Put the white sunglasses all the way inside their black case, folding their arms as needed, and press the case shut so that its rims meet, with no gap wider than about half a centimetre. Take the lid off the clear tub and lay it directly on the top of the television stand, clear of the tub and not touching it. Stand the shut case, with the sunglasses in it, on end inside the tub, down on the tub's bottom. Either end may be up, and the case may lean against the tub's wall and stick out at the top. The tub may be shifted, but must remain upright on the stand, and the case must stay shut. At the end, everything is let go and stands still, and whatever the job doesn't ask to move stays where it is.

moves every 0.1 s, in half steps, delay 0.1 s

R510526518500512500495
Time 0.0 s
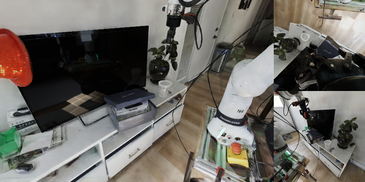C533 R544552453501599512465512407087e636482367

R520550539498526502495
R534586569498544502489
R545612591497556505493
R551628604497562505488
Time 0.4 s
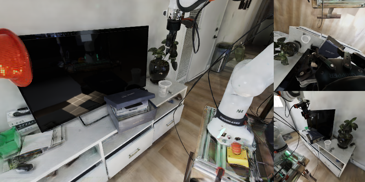C533 R547559458501599511454510412077e633482368

R554634608496566503493
R552634608496568503485
R550634608498568502491
R548632609498568502485
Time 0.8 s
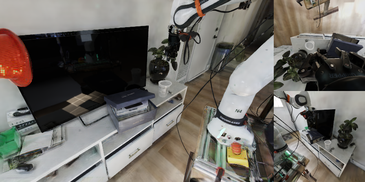C533 R555579473502600508428507431064e624479376

R548634609496568503493
R546634609497570505487
R545632613497570505493
R544630618497570505489
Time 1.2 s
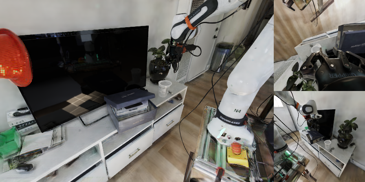C533 R564599487503600505409504459048e612479389

R544630622496570503494
R543632624496570503493
R543634626496570503500
R546638628496570503500
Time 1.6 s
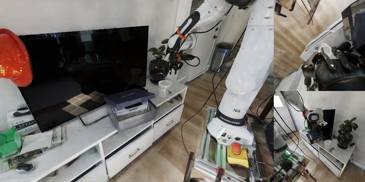C533 R571618501501600502400501493039e599485407

R546638630496570503500
R532600600498550500500
R514560569500528500500
R494524542502514500500
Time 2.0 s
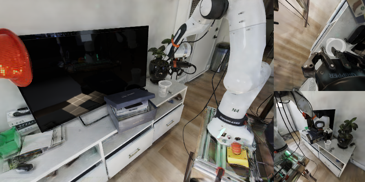C533 R579637515501600499403501523039e590496424

R485500525502508502500
R485490517503506504500
R488492511
R491494506
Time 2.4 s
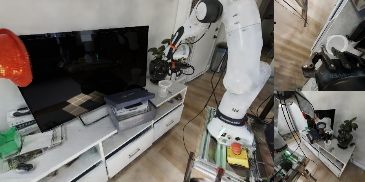C533 R579639518501600500404501526039e588499427

R496498501
hold
hold
hold
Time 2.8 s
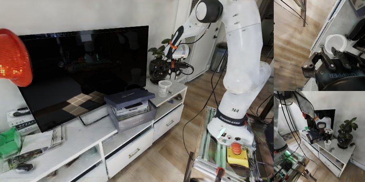C533 R578638519500600501404500528039e588499427

R500518498498508500500
R497534496498516500500
R499550496498518500500
R500560500500516498500
R501562506502510498500
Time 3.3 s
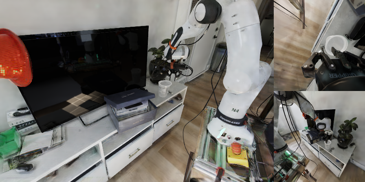C533 R577642517499600499406500534039e587501428

R502562510
R500546512
R503528514
R503514514
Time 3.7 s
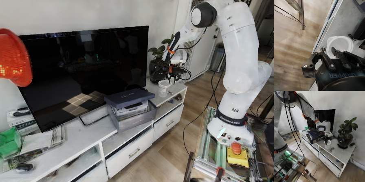C533 R577649517500600498407501538039e585505432

R500504512
R500502510
R502504508
R501504504
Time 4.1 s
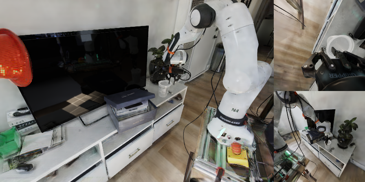C533 R577650518500600499407500538039e585506432

R502504502
hold
hold
hold
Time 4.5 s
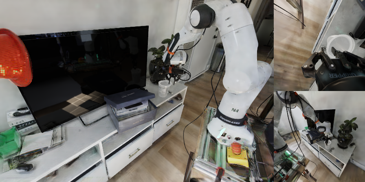C533 R578651518500600500407500538039e585506433

hold
hold
R500500500500498500461
R500500498500498500461
R500500498500498500465
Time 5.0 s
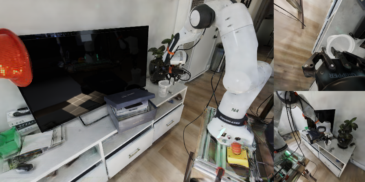C533 R578651518500600500407500538030e585506433

R500500500500500500475
R500500500500500500484
R502500500500500500490
R502500500500500500490
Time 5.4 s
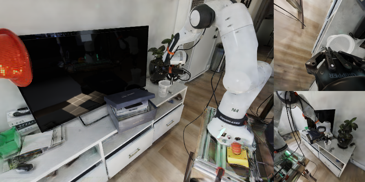C533 R577651518500600500407500538009e585506433

R502500500500500500491
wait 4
R497476496
R493450493500496500491
R459446469500486500491
R428446445500476500491
R401454412498466498491
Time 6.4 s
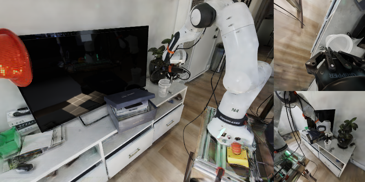C533 R575648519499600502406499535009e585504431

R387462390495460497491
R383470384495458497491
R388472388497458496491
R414498407500466498491
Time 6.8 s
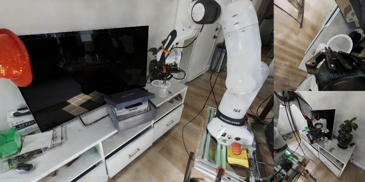C533 R556644507499600500401499517009e581501424

R438520425500472498491
R474564452502482498491
R499596474501488496491
R515628491501492496491
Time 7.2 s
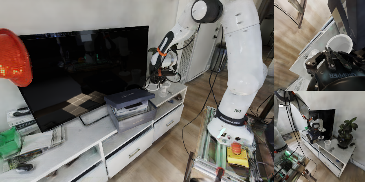C533 R544648497499600500400499504009e578501422

R516646499
R511642506
R502634512
R494610513
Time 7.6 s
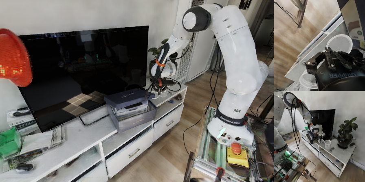C533 R547668494500600500400500502009e573511430

R491590514
R490568512
R490550512
R492530510
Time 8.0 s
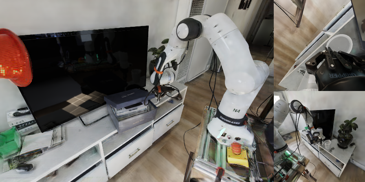C533 R547681495501600500400501502009e570522436

R491516508
R493506505
R493502504
R495502503500500502519
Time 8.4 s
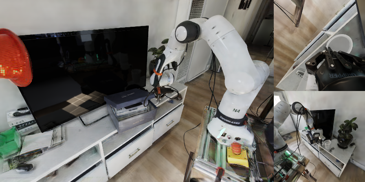C533 R547684496500600500400500502009e569524437

R496502503500500502519
R496502503500500500518
R498502502500498500509
hold
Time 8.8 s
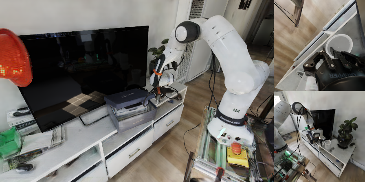C533 R546684496500600500400500502028e569525438

hold
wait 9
R500470498
R502442498500502500500
R504400499500512502500
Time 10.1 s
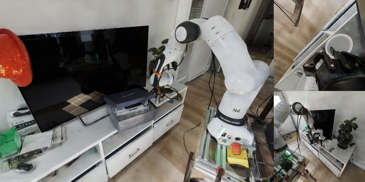C533 R546684497500600500400500501028e569524437

R511366496499522504500
R528338497499534504507
R542326494499542504507
R565332501497546507508
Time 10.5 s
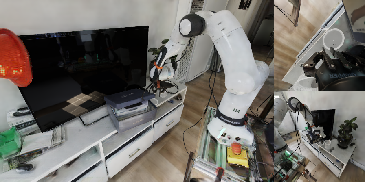C533 R546669501497600503401496510033e573515433

R583346508497548507500
R609382523497548507506
R623412535498550509500
R632454547498550509500
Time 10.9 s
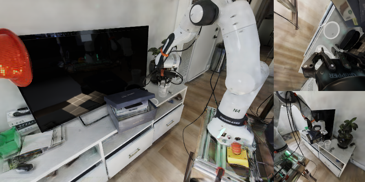C533 R556649508494600505405492530040e581502427

R633484555496548509500
R592498535495534507500
R548500517497520505500
R509502504496508503500
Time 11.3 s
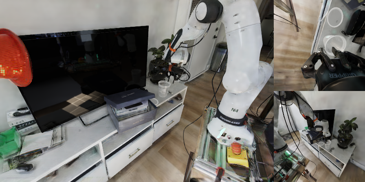C533 R576645517491599507414489550042e588500428

R489502496
R489504494
R493502495
R497502496
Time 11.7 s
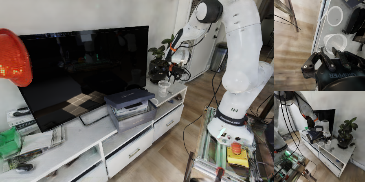C533 R576645517490599507415488551042e589500429

hold
hold
hold
hold
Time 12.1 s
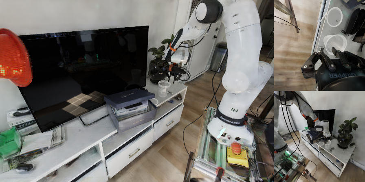C533 R575645516490599506415488552042e589501429

R500524502
R498548502
R497566505
R494576509
R496558513
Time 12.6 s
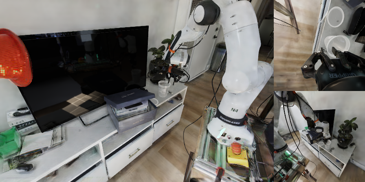C533 R575650515490599504416489554042e587503431

R499534515
R501514514506496501500
R501500514506496501500
R500496510506496501500
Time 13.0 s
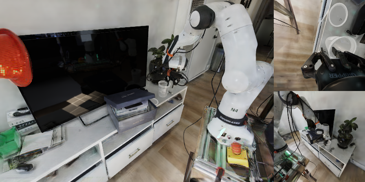C533 R574657516491600504416491554042e586508435

R502496508504496501500
R501498504
hold
hold
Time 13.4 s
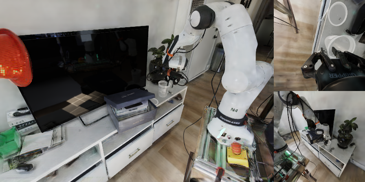C533 R574656517491599505416489553042e586508435

hold
hold
hold
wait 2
R502498498500500500460
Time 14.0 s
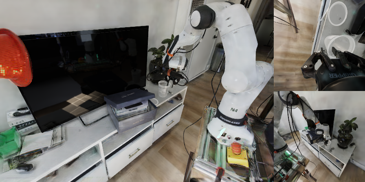C533 R574656517490599506415489552042e586508435

R502498498500500500460
R502498498500500500461
R502498498500500500471
R502498498500500500480
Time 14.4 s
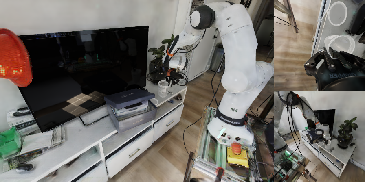C533 R574656517490599506416489552015e586508435

R502498498500500500490
R502498498500500500494
R502498498500500500494
R502498498500500500494
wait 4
R502470502
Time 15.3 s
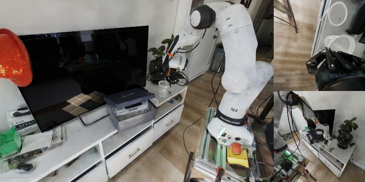C533 R575656517490599506416489552006e587507435

R503442504
R512420508
R518408507
R549428523
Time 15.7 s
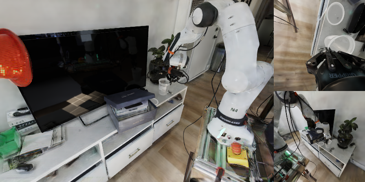C533 R575650519489599508416487552006e588505433

R577452540
R607478556
R623496574495498497495
R627506587495498497495
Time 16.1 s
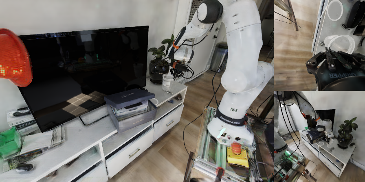C533 R586641524489599508416486553006e593501431

R625514598495498495495
R609530599495498495495
R593542598495496495495
R578556597495496495495
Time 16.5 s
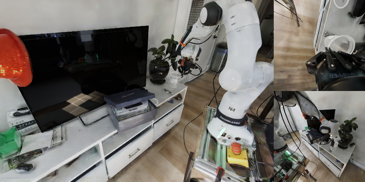C533 R605640535489599508417486554006e599505437

R570566598495496495495
R564570597495496497495
R562572598495496497495
R548566590
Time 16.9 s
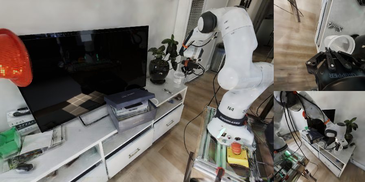C533 R617646546490599508416487553006e603514445

R537560582
R519554564
R507552547
R498542531
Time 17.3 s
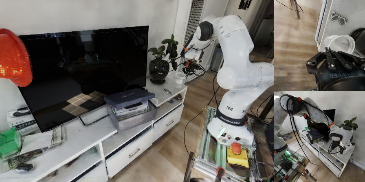C533 R623652555491599508416488553006e606524451

R494532522
R495522517
R494516513
R496514511496500501521
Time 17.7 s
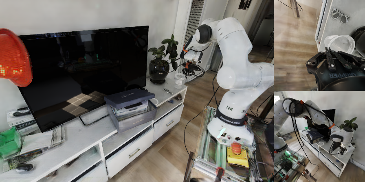C533 R623655556491599507416488552006e606528453

R498512513498500500521
R498508513498500500519
R500504508500500500510
R499502506
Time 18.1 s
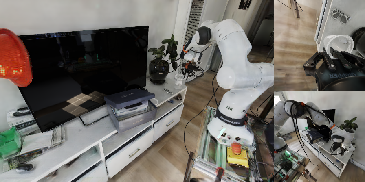C533 R623656558490599506415488552026e607530454

R500498500
hold
R502498498
R501498496
R501498496
R501498496
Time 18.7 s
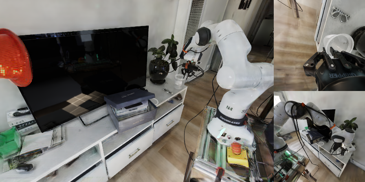C533 R623657558490599506415488552026e607531454

R501498496
R500498498
R500498498
hold
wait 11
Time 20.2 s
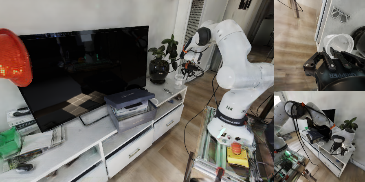C533 R623656558490599506415488552026e607531454

hold
hold
hold
hold
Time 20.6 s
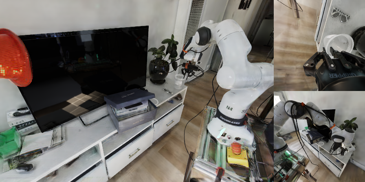C533 R623656558490599506416488552026e607530454

R507478496
R513458491
R493442473502492500500
R473432454502482500500
R424450434506464499494
R382470417509448496494
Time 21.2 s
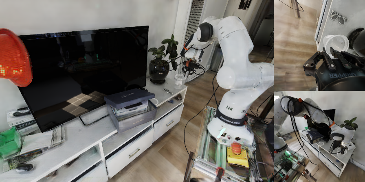C533 R622649556490599507414488549025e606524451

R352492411511440496492
R341504409513436495500
R343510415513436495492
R352510423513434495500
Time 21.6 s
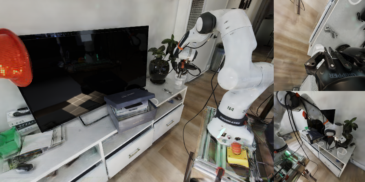C533 R598648545489599510403487522015e600514444

R358512432515436493493
R360512442515436493500
R359516448515436495494
R357520455515436495500
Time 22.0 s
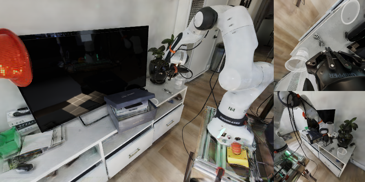C533 R572650535487598514401488489007e593510440

R356524463515436495493
R358530471515436493500
R356538482515438493500
R354548492515438493500
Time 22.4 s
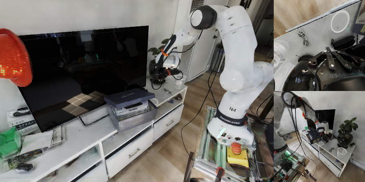C533 R547652526483597516410491457000e587511438

R349558507515438495500
R346566524517438495500
R395558535513456495500
R445548539509474496500
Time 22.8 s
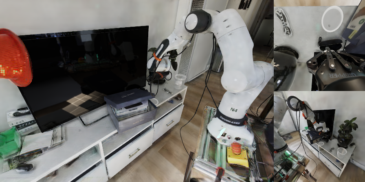C533 R524655521480596517428497431000e579516438

R484536542505488497500
R504526540504494497500
R507520537
R509520533
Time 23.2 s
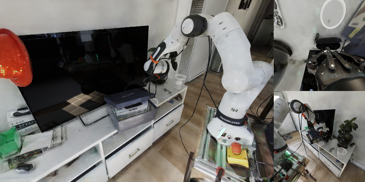C533 R518658523479596517433499426000e576520440

R507520527
R503516518
R498508509
R496500503
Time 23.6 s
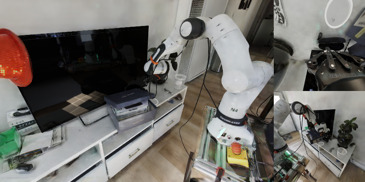C533 R520661526480596519434500425000e576523441

R498496498
R499494496
R501494494
R501496494
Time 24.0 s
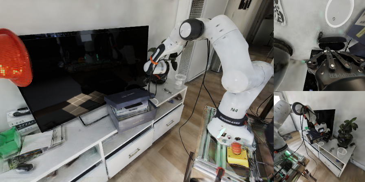C533 R519661527480596518434500425000e576524442

R501496494
R501496494
R503496495
R503496495
R503496495
R503496495
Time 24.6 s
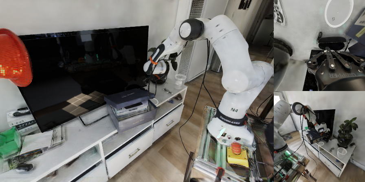C533 R519661527480596518434500425000e575524441

R503496495
R503496495
R503496495
R503498495
R502498498
hold
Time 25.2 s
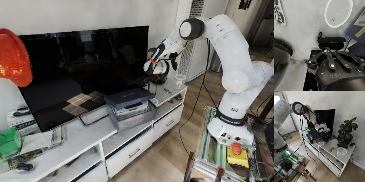C533 R519661526480596518434500425000e576524441

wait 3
R484520511502500502500
R469538520503498505500
R463562528505498505500
R458582537505498507500
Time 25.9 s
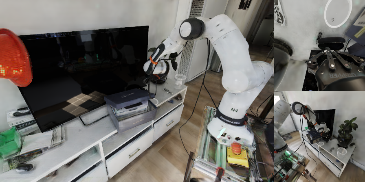C533 R519662526480596518434500425000e575524441

R463598538505500507500
R470606536505500507500
R479596539507500507500
R486584544507502507500
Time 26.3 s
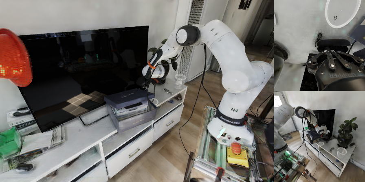C533 R517672527480596517435500424000e573533444

R485558540505502507500
R487536537505502507500
R486522531505502507500
R485516527505502507500
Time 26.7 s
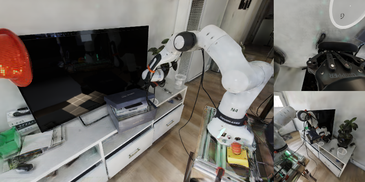C533 R517679529480596518435500424000e572540446

R484516522505500507500
R485516519504500507500
R489516516503500505500
R493512514
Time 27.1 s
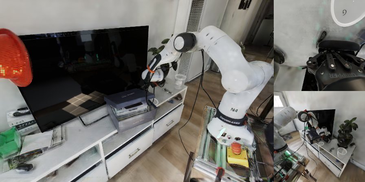C533 R516680531478596519435500424000e573542447

R496508509
R497502505
R498498500
R500494498
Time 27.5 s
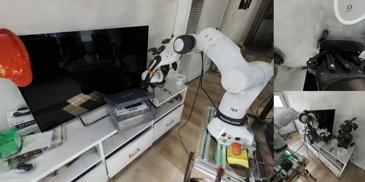C533 R515682533477595520434499425000e573544448

R502494498
R503496495
R503496495
R503496495
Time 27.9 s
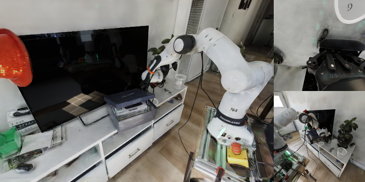C533 R515682533476595520435500424000e573545448

R503496495
R503496495
R503496495
R503496495
R503496495
R503496495
R503498495
R503498495
R503498495
R504498497
hold
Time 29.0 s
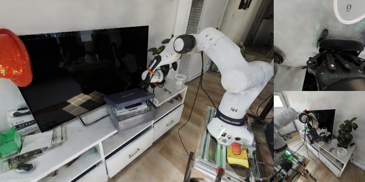C533 R515681532477595520435500424000e573544448

hold
hold
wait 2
R513502506497508495500
R528502509492514491500
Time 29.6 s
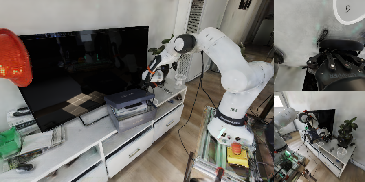C533 R515681532477595520434500425000e573543448

R544500514492524489500
R551498519492532491500
R556498517495540495500
R560500513498546498500
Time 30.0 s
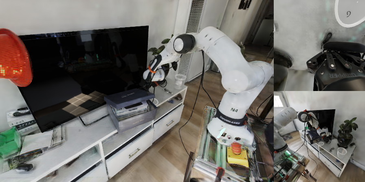C533 R523681534483597518426500433000e573542447

R562500504500548500500
R563500500500550500500
R564498493502550500500
R564496492502550502500
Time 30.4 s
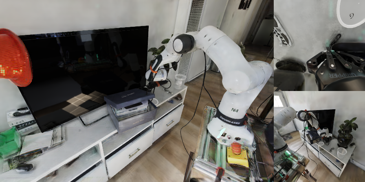C533 R534682536489597520412500453000e572541446

R560494486504548501500
R562494482504548501500
R561494478504548501500
R558492472504550501500
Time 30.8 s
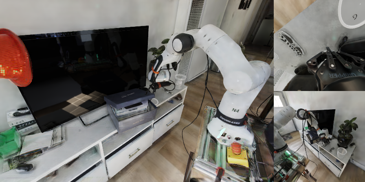C533 R545682534495597522403500477000e570538444

R557492468504550501500
R554492465504548501500
R553492461504548501500
R551492459504548499500
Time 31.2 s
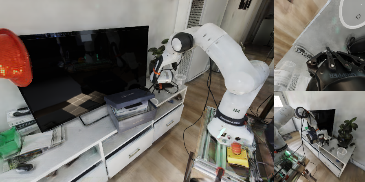C533 R555682530501597522400500502000e568536442

R533492471504534499500
R513492483504520501500
R497492495504508501500
R492492502504504501500
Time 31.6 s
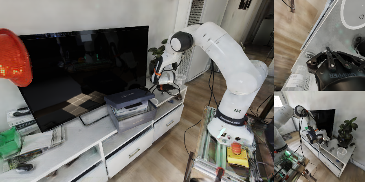C533 R561682525505598521402501519000e565534439

R493494505
R491494506
R491496504
R494498501
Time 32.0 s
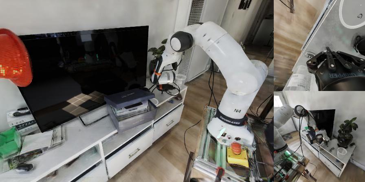C533 R560681525505597522402500521000e565533439

hold
hold
R503502504
R503502504
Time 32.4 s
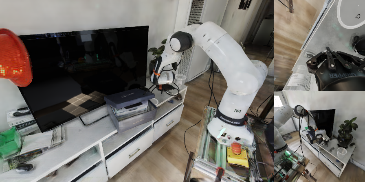C533 R560681525505597523402500521000e564533438

hold
hold
hold
hold
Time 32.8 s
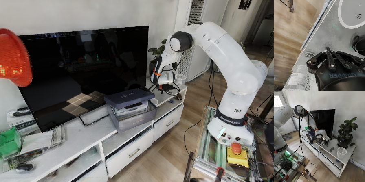C533 R560681525505597523402500520000e564533438

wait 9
R510480500498494500500
R522458500498490498500
R548454507489462494514
R569454511478438492514
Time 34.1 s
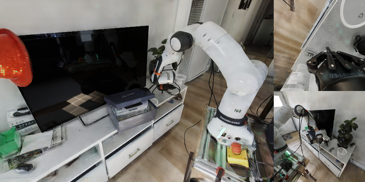C533 R562680526505597524401501516002e566532439

R590458511469418488523
R598462513465408487514
R595462518463402487516
R587466519463398487508
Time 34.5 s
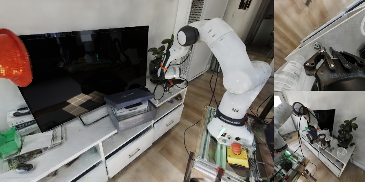C533 R576676529505599512403508476025e577528444

R551474510474428491500
R521482502485458495500
R496490493491480498500
R486494489495490497500
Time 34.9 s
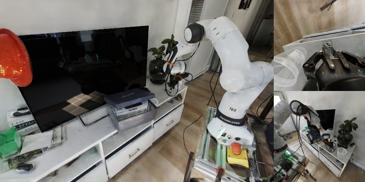C533 R586673533507600503417507444030e587526448

R488494490495494497500
R496492493497496496500
R499492494
R501492496
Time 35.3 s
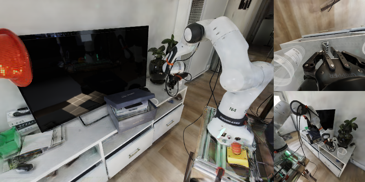C533 R584673532507600502420507441030e587526448

R501492496
R501494496
R501496496
R501498496
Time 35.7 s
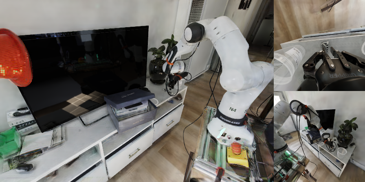C533 R584672532508600501420507440030e587526448

R501500496
R501500496
R501500496
hold
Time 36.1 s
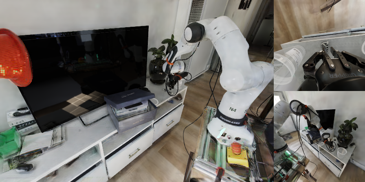C533 R584672532508600501419507441030e587526448

hold
hold
hold
hold
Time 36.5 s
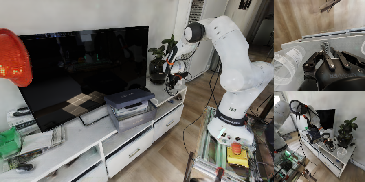C533 R584672531508600501419507441030e587526448

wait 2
R494516511500498498500
R486532521498496498500
R480544531
R475558540
R474566544
R474568544
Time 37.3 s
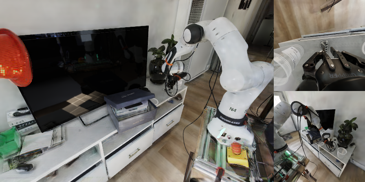C533 R582675533508600501420507440030e586528449

R481556536
R485542529
R491530524
R492522520
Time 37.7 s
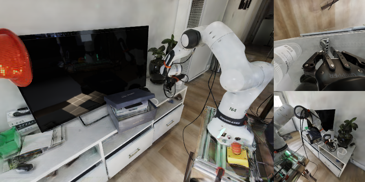C533 R580680535509600500421507440030e585535451

R494514520
R495508517
R496502513
R500498508
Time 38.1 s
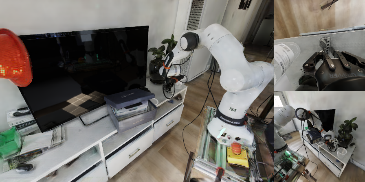C533 R579683537509600500421507440030e585538452

R500496502
R500496498
R499498496
R497498495
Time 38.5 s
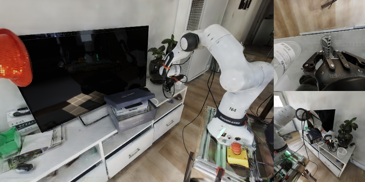C533 R580683538509600500420507440030e585539452

R499496496
R499496496
R501496496
R501496496
R501496496
R501496496
R501496496
R501496496
R501496496
R501496496
R502496498
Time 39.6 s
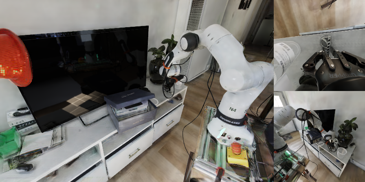C533 R579683538508600500420507440030e585539452

hold
hold
hold
hold
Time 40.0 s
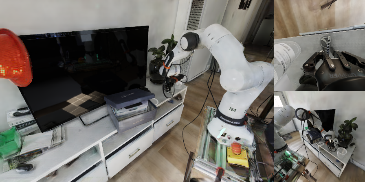C533 R579682538508600500420507440030e585538452

hold
hold
R500502500500498500470
R500502500500498500470
R500502500500498500473
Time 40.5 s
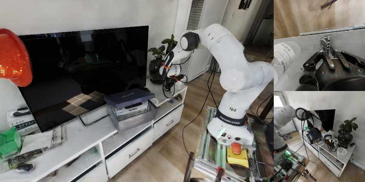C533 R579682538508600500420507440022e585538452

R498502502500498500483
R498500502500500500491
R498500502500500500491
R498500502500500500491
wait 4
R501478485500506500491
R502454469500514502491
R468424451502544510491
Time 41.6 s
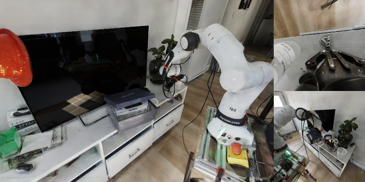C533 R579682537508600500421506440009e585537451

R431402438503572518491
R389390434507594523491
R365390435507606525491
R352400442507610525491
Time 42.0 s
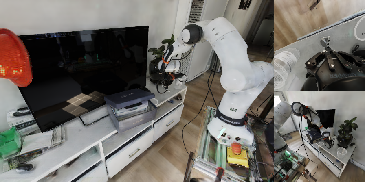C533 R569670532500600500405500468009e583526446

R353412449507614525491
R356428463507614523491
R358442473507616523491
R355466486507616523491
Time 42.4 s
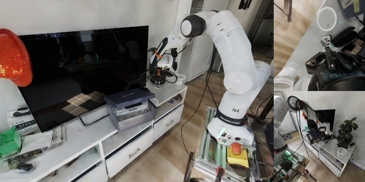C533 R542656526487599506403486522009e575517436

R351486497507616525491
R356526512507616525491
R361562531507616525491
R408568541507584515491
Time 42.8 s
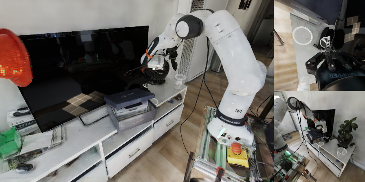C533 R518652522480597517433474569009e564518428

R451558542507550507491
R486538542507526503491
R502516540505516503491
R503504534505512503491
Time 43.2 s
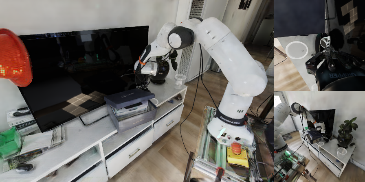C533 R509660523482596523452471583009e556527427

R499502527505510503491
R497506517502506502491
R498510509
R498510502
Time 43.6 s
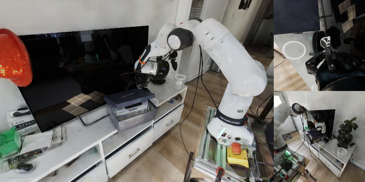C533 R510659527481595525456469585009e556528427

R498506500
hold
hold
R500496498
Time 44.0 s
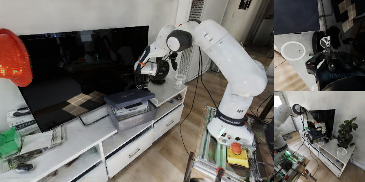C533 R509661527481595525457469585009e555530428

R502496498
R502498498
R502498498
R502498498
R502498498
R502498498
R502498498
R502498498
R501498496
R501498496
R501498496
R502498498
R504512497505502503491
R506526499511504506491
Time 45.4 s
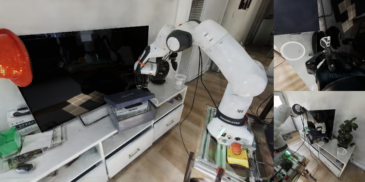C533 R509660527482595526457469585009e555530427

R505540495509502504491
R503552493
R500558500
R499558506
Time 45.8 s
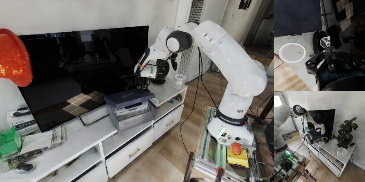C533 R510664526481594530460465585009e555531428

R496558511
R491556514501496504491
R489544514501496504491
R487530517503494504491
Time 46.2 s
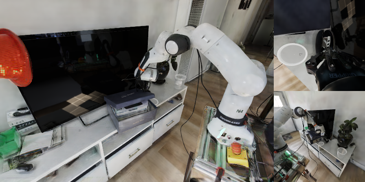C533 R512671525482594529460466585009e554535429

R485518517503494504491
R485512515503494504491
R486510513501496504491
R488510513501496504491
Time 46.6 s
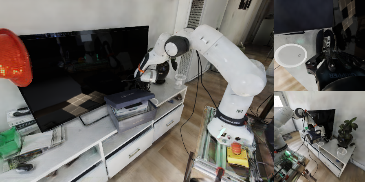C533 R511673526482594530460465585009e554537430

R492510510
R496508509
R497506505
hold
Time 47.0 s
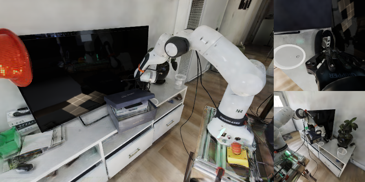C533 R510674527480593530459464584009e555539432

hold
R497498496
R500498498
hold
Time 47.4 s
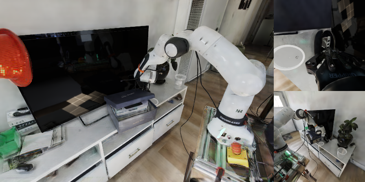C533 R510675527480593530459464584009e555540432

R502498498
R502498498
R502498498
R502498498
R502498498
R502498498
R502498498
R504498497
R504498499
R504498499
R504498499
R520500500498514498491
R535500499493528497491
R546502497491532496491
R547504493489532496491
R549506488491534498491
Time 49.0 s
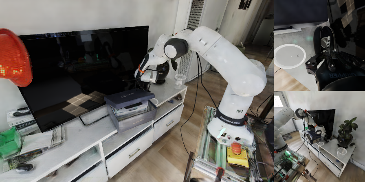C533 R514674528484594531468465588009e553539430

R552506486492538500491
R553506481492544500491
R553506479494550499491
R537506480494536499491
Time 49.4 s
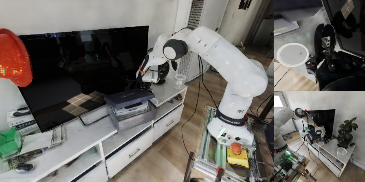C533 R522674528490594532485467593009e551539428

R519506484496522499491
R509508486494512499491
R506510491494506501491
R505510493494504501491
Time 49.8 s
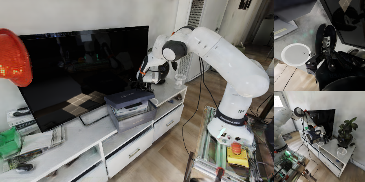C533 R524674527494594533496467594009e549538425

R505510493494504501491
R503508493
R502506498
R502504500
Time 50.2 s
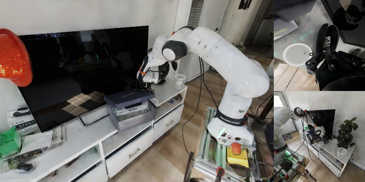C533 R525674526494595531497469595009e549538425

hold
hold
hold
R496500501
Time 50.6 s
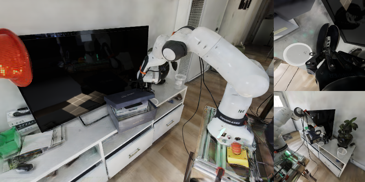C533 R525675526494595530498470595009e550538425

R496500501
R496500501
R496500501
R496500501
R496500501
R496500501
R496500501
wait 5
R491500508503508504491
R482500512504516511491
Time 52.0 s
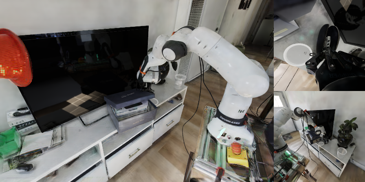C533 R525675526494595530498470595009e550538425

R475502517505524515491
R469502520506530519491
R479502518507524515491
R486504513506514509491
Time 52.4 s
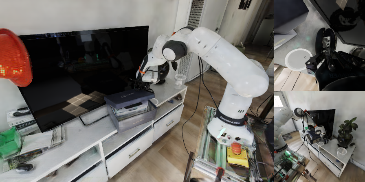C533 R522674527491594531509469595009e550539426

R493504507505508505514
R497502507505506503510
R497502507505506503510
R499500506505504503500
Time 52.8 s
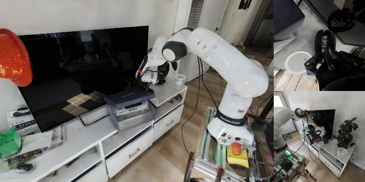C533 R521674528490594532513469594019e550540426

R499502504
hold
hold
hold
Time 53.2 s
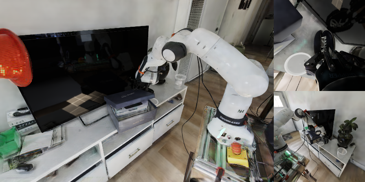C533 R520675529489593534516468593019e550540426

hold
hold
hold
R503476493
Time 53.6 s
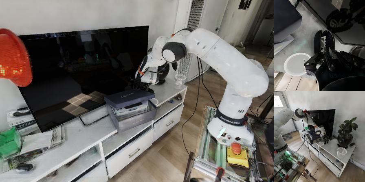C533 R520675529489593534515467593019e550541426

R504452489
R515422483496500509513
R529398474490500520513
R542412467485498527522
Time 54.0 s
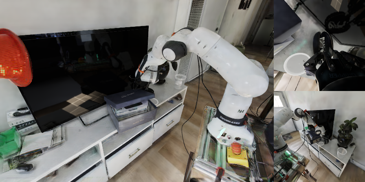C533 R520671530487593535516467593027e552538427

R548434464484496532513
R550456464484496532524
R546472462484496532515
R541482461484494532524
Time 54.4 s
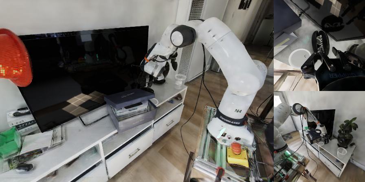C533 R526664529473591530520475595048e564527434

R535486460484494532518
R535490459483492538518
R539492458480492545510
R545494459479492549518
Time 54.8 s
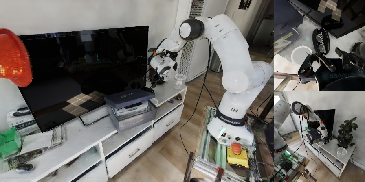C533 R532664527458587524523484596073e577523442

R551494459478492553510
R536490464485494538509
R518490468490496522500
R495490466494496509500
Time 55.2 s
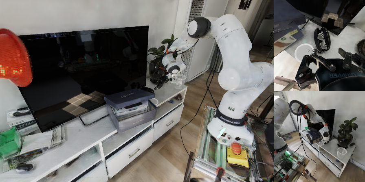C533 R541665526439577517523497597087e590523447

R479492463493496504500
R479494463494496501500
R489496467494498501500
R499494474494498501500
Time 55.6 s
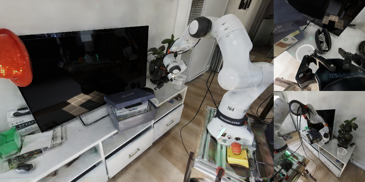C533 R539665524436575516521498598087e592523448

R505492485
R509490492
R508492498
R506496501
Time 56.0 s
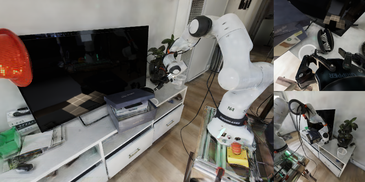C533 R539664522436575514521499598087e592522447

hold
hold
R500504500
R500504500
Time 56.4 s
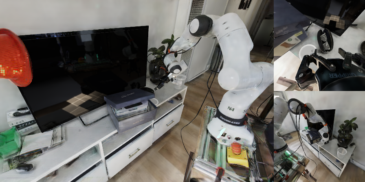C533 R539663522435575514521500598087e592521447

R500504500
R500504500
R500504500
hold
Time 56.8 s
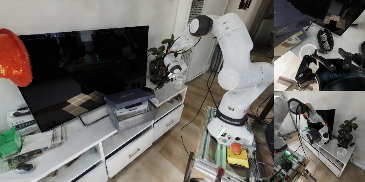C533 R539663522436575514521500598087e592521447

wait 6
R494528511500490500500
R490554522500480500500
R483578530500480500500
R478594535502486500500
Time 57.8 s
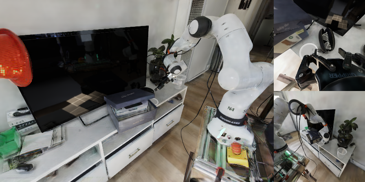C533 R539666521435576509515501599087e591524448

R469594531502492500500
R460586526
R450564526
R445546529
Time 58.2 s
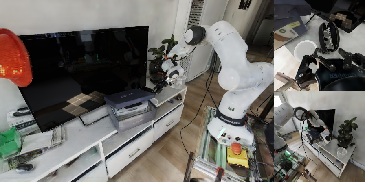C533 R536678522435576505510502599087e589534452

R457528529
R471518526
R486510523
R494506524
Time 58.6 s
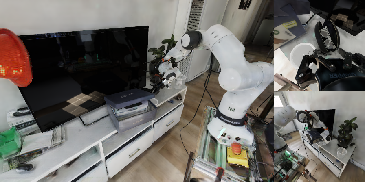C533 R530682523434575504508502600087e587540453

R498506521
R498506521
R499506516
R498506511
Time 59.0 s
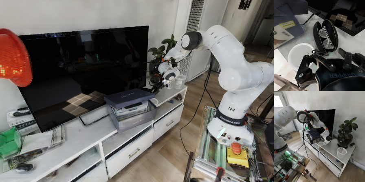C533 R530682525435576505509501600087e586541453

R497504505
R496500503
R496498501
R496498499
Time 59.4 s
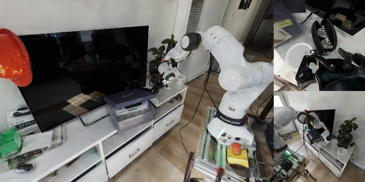C533 R530683526435576506510500600087e586542453

R498498498
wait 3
R522488496
R542478494
R551448492
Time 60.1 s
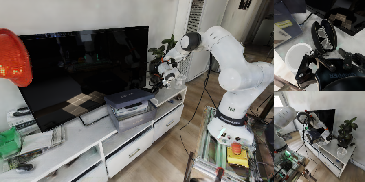C533 R530683526435576507510500600087e587541453

R557416489
R531384484501476494500
R506362476499452486500
R495390473497458486500
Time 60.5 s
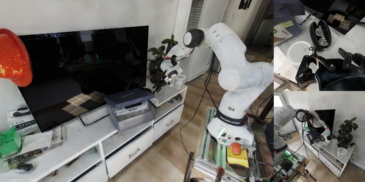C533 R535676529436577505506498600087e589536453

R496428468496474489500
R503468465495488493500
R515492462493492495500
R520498467493494497500
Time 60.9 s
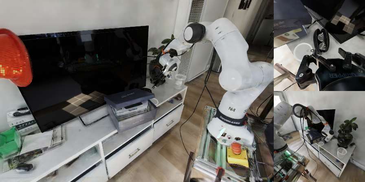C533 R532665529439579499494497600087e587529449

R521494473494494499500
R515488481496496499500
R506484487
R498486492
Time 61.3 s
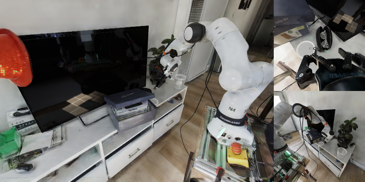C533 R535665526440580495492500600087e587528449

R495490495
R495498497
hold
R500506502
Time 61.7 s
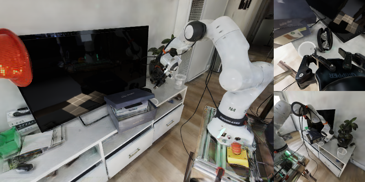C533 R535663525440580495491500600087e587526448

R503506504
R501504506
R501504504
R499504504
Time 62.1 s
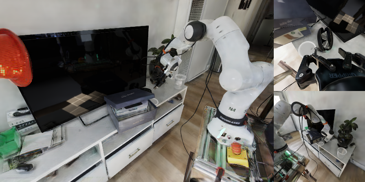C533 R535664525440580495491500600087e587526448

R499504504
R499504504
R499504504
R499504504
R499504504
R499504504
R499504504
R499504504
R499502504
R499502506
R499500506
R499500504
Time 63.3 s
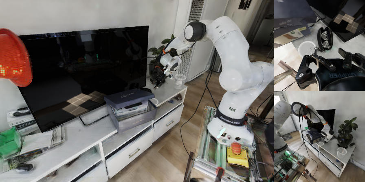C533 R535664525440580495491500600087e587527448

hold
hold
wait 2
R490526502500500508500
R483552505499498515500
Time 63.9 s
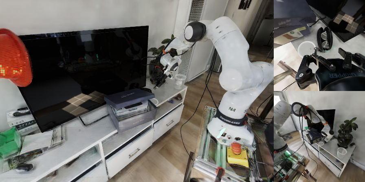C533 R535664525440580495492500600087e587528449

R477576507499498515500
R473590507501498514500
R465582507500498512500
R456570507502498510500
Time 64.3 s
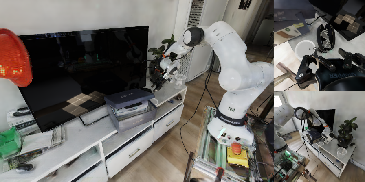C533 R533674525438578493492502600087e588535452

R446548507504498507500
R440532508505498507500
R455518509505500505500
R469508508505500503500
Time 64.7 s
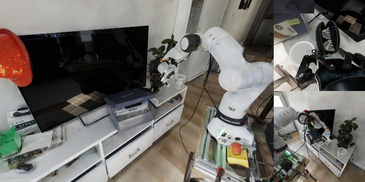C533 R527682524436576492491503600087e586544454

R483504507
R491500506
R493500505
R495500503
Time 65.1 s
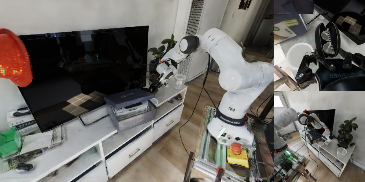C533 R525683525435576492490502600087e585546454

R495500503
R496500501
hold
hold
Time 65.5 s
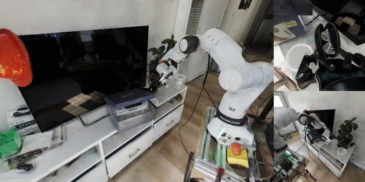C533 R524683525435575493492501600087e585546454

hold
hold
hold
R502500500500500500489
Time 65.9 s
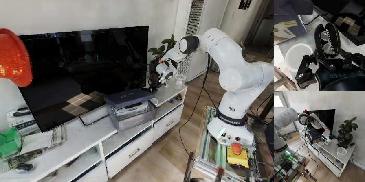C533 R524683526435576494491500600087e585546454

R502498498500500500489
R500496498500500500481
R500496498500500500489
R500494498500500500480
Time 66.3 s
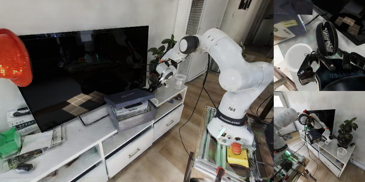C533 R524683526435576494491500600069e585546454

R500492498500500500489
R502492498500500500460
R501494496500500500460
R501494496500500500460
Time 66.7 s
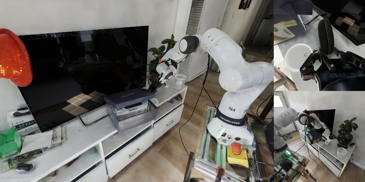C533 R524683526435576494491500600054e585546454

R501494496500500500460
R501494496
R501494496
R501494496
R501494496
R501494496
R501494496
R501494496
R501494496
R500494498
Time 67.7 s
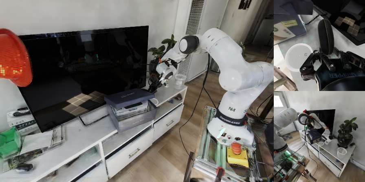C533 R525683526435576494491500600054e585546453

R498494500
R498496500
hold
hold
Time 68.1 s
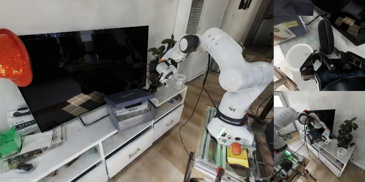C533 R525682525435576494491500600054e585544453

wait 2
R525484505
R551466510
R581446508506494499490
R598432503512486498490
R615414485529466494490
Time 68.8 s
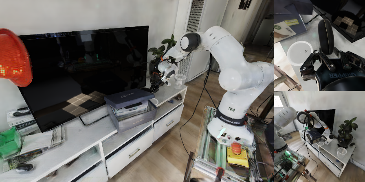C533 R531679527436577496491497600054e587540453

R626404469547446489490
R631392464558434482490
R634384467565428479490
R632378478569424476490
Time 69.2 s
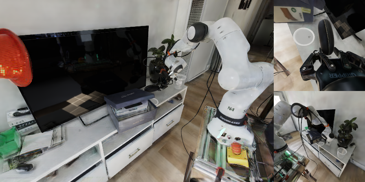C533 R549666528440580501467474591054e593526450

R630376487571424478490
R626376500571424478490
R626376510571424478490
R622378521571422476490
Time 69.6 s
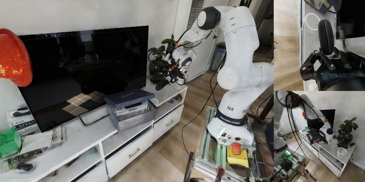C533 R567649529447584512435451558054e600510441

R620378531573422475490
R614382543573424477490
R610384552573424477490
R605388565573424479490
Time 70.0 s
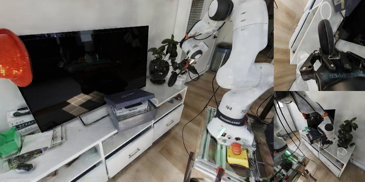C533 R586631534450583524416447509054e608499433

R595390577574422481490
R585400599574422483490
R579408621576424483490
R553442624567434487490
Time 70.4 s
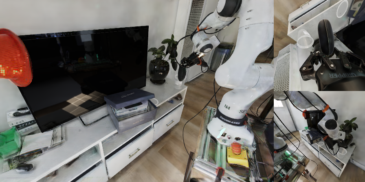C533 R602616543448578535417463458054e615496428

R532478620555446489490
R513510618545452491490
R505526617541456492490
R503524595530468496490
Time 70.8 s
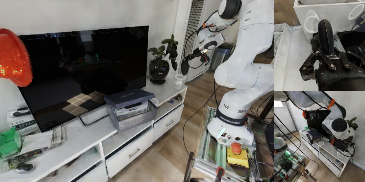C533 R608609556443571541430485430054e619499432

R504518573518482500490
R506508550511490502490
R503500538507494503490
R502496532507494503490
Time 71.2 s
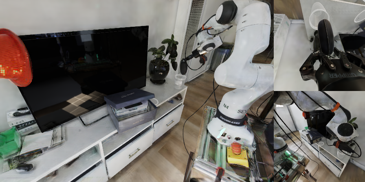C533 R608612562441570541437492423054e621505438

R502496528505496503490
R505500526
R506502519
R503500514
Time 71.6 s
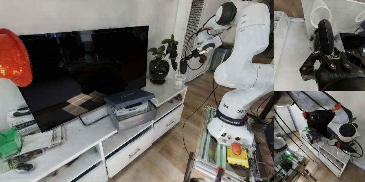C533 R608612565440568542438493422054e622506439

R501498506
hold
R497496496
R499498494
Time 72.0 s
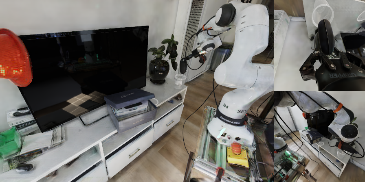C533 R608612567439567542438493422054e622508440

R499500494
R501500494
R501500494
R501500494
R501500494
R501500494
R501500494
R501500494
R501500494
R501500494
R501498496
R501496496
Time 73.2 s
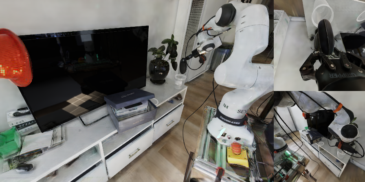C533 R608612566439568542438493421054e622508440

R500496498
hold
hold
hold
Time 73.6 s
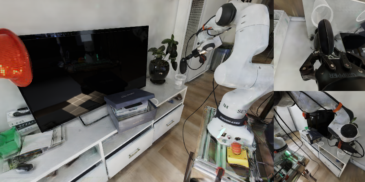C533 R608612566439568542439493421054e622507440

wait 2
R506514501509502515490
R510524500516502527490
R510548500518502529490
R511570504517500525490
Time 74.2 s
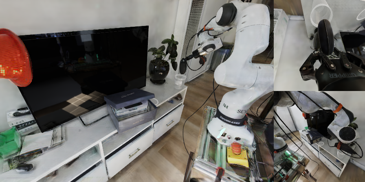C533 R608613565436564544438492422054e624508440

R506590511514500518490
R497600517511500512490
R490598522508500509490
R492592530510500508490
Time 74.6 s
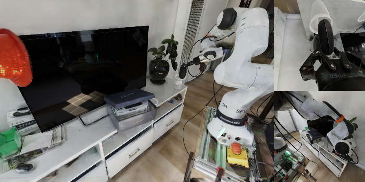C533 R610626561433558545438490422054e628513443

R497582535509500506490
R501574538509502506490
R503570538509502504490
R503568536511502504490
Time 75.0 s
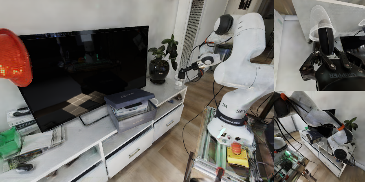C533 R609638561432558544440489421054e629521448

R503568536511504504490
R503568534509504504490
R503560534509504504490
R505552534509504504490
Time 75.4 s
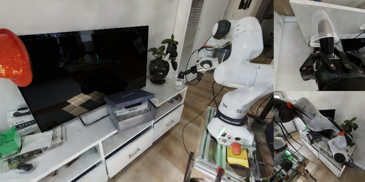C533 R609647561431558544440489421054e630527451

R505534536509504504490
R505520534509504504490
R505510534511504504490
R502506530511504504490
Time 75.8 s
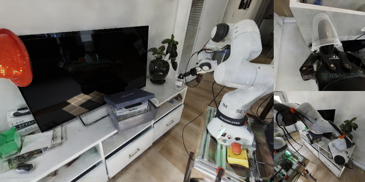C533 R609652562431558544440489421054e631531452

R502506528509504504490
R503508526509504504490
R504510522507504503490
R505510515
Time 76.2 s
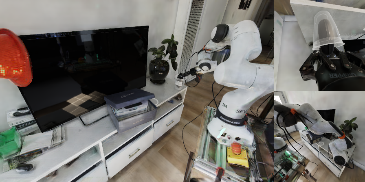C533 R609651564431556546440490421054e631532453

R504506509
R501502506
hold
hold
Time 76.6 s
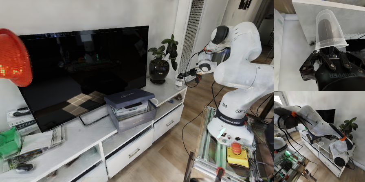C533 R609652566431554548439491422054e632534453

R497502496
R497500496
R497500496
R497500496
R499500496
R499500496
R499500496
R499500496
R499500496
R499500496500500500514
R499500496500500500512
R499500496500500500512
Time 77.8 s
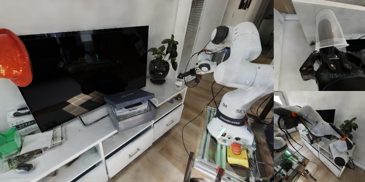C533 R609652566431554548439491422057e632534453

R499500496500500500506
R501500496
R501498496
R504498497
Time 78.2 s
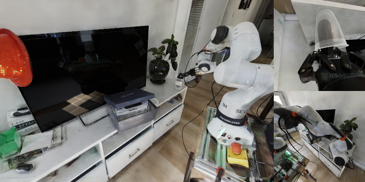C533 R609653566431554548439491422066e632534453

R504496497
R504496499
R502496500
R502496498
R512482489
R525468481
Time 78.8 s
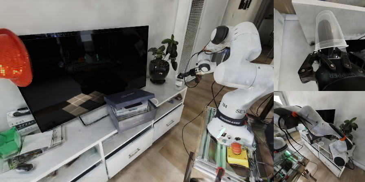C533 R609653566431555548438491422066e632534453

R533452473
R539440468
R543424459
R548412452
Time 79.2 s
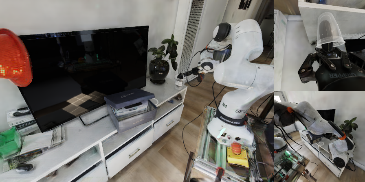C533 R615648564433555550437492423066e633529451

R550400443498494502500
R553394439496494503500
R533422449496494503500
R513454461495494503500
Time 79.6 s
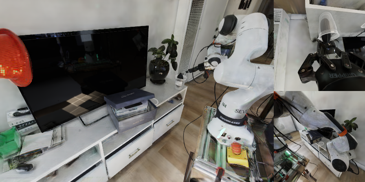C533 R624634559433554551437494423066e635519445

R494482471493494504500
R484500481493494504500
R485504487493494504500
R488502490493494504500
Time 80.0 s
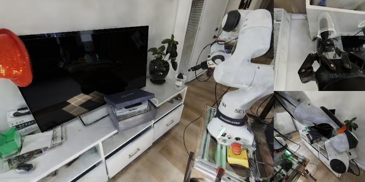C533 R626630556433554551437494422066e635514442

R491500496495496503500
R496498501
R499498504
R501498506
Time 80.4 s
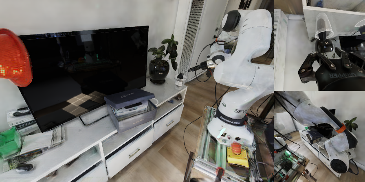C533 R624631554431554548439491421066e635514442

R501498506
R501498506
R501498506
R501500504
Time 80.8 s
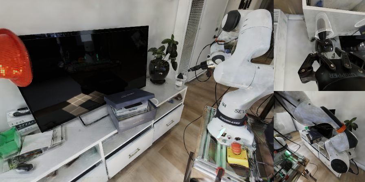C533 R625630554431554547439491421066e635514442

hold
hold
hold
hold
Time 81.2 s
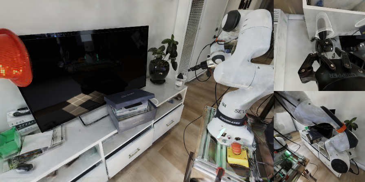C533 R625630555431554548439491421066e635514442

hold
hold
hold
hold
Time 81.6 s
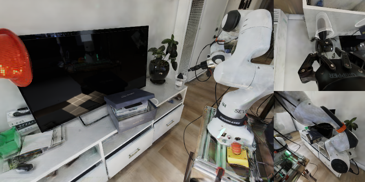C533 R625630555431554548439491421066e635514442

hold
hold
hold
hold
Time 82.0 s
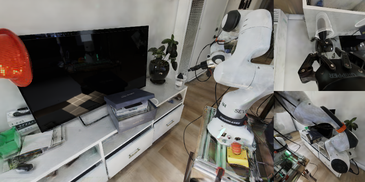C533 R625630555431554548439491421066e635514442

done
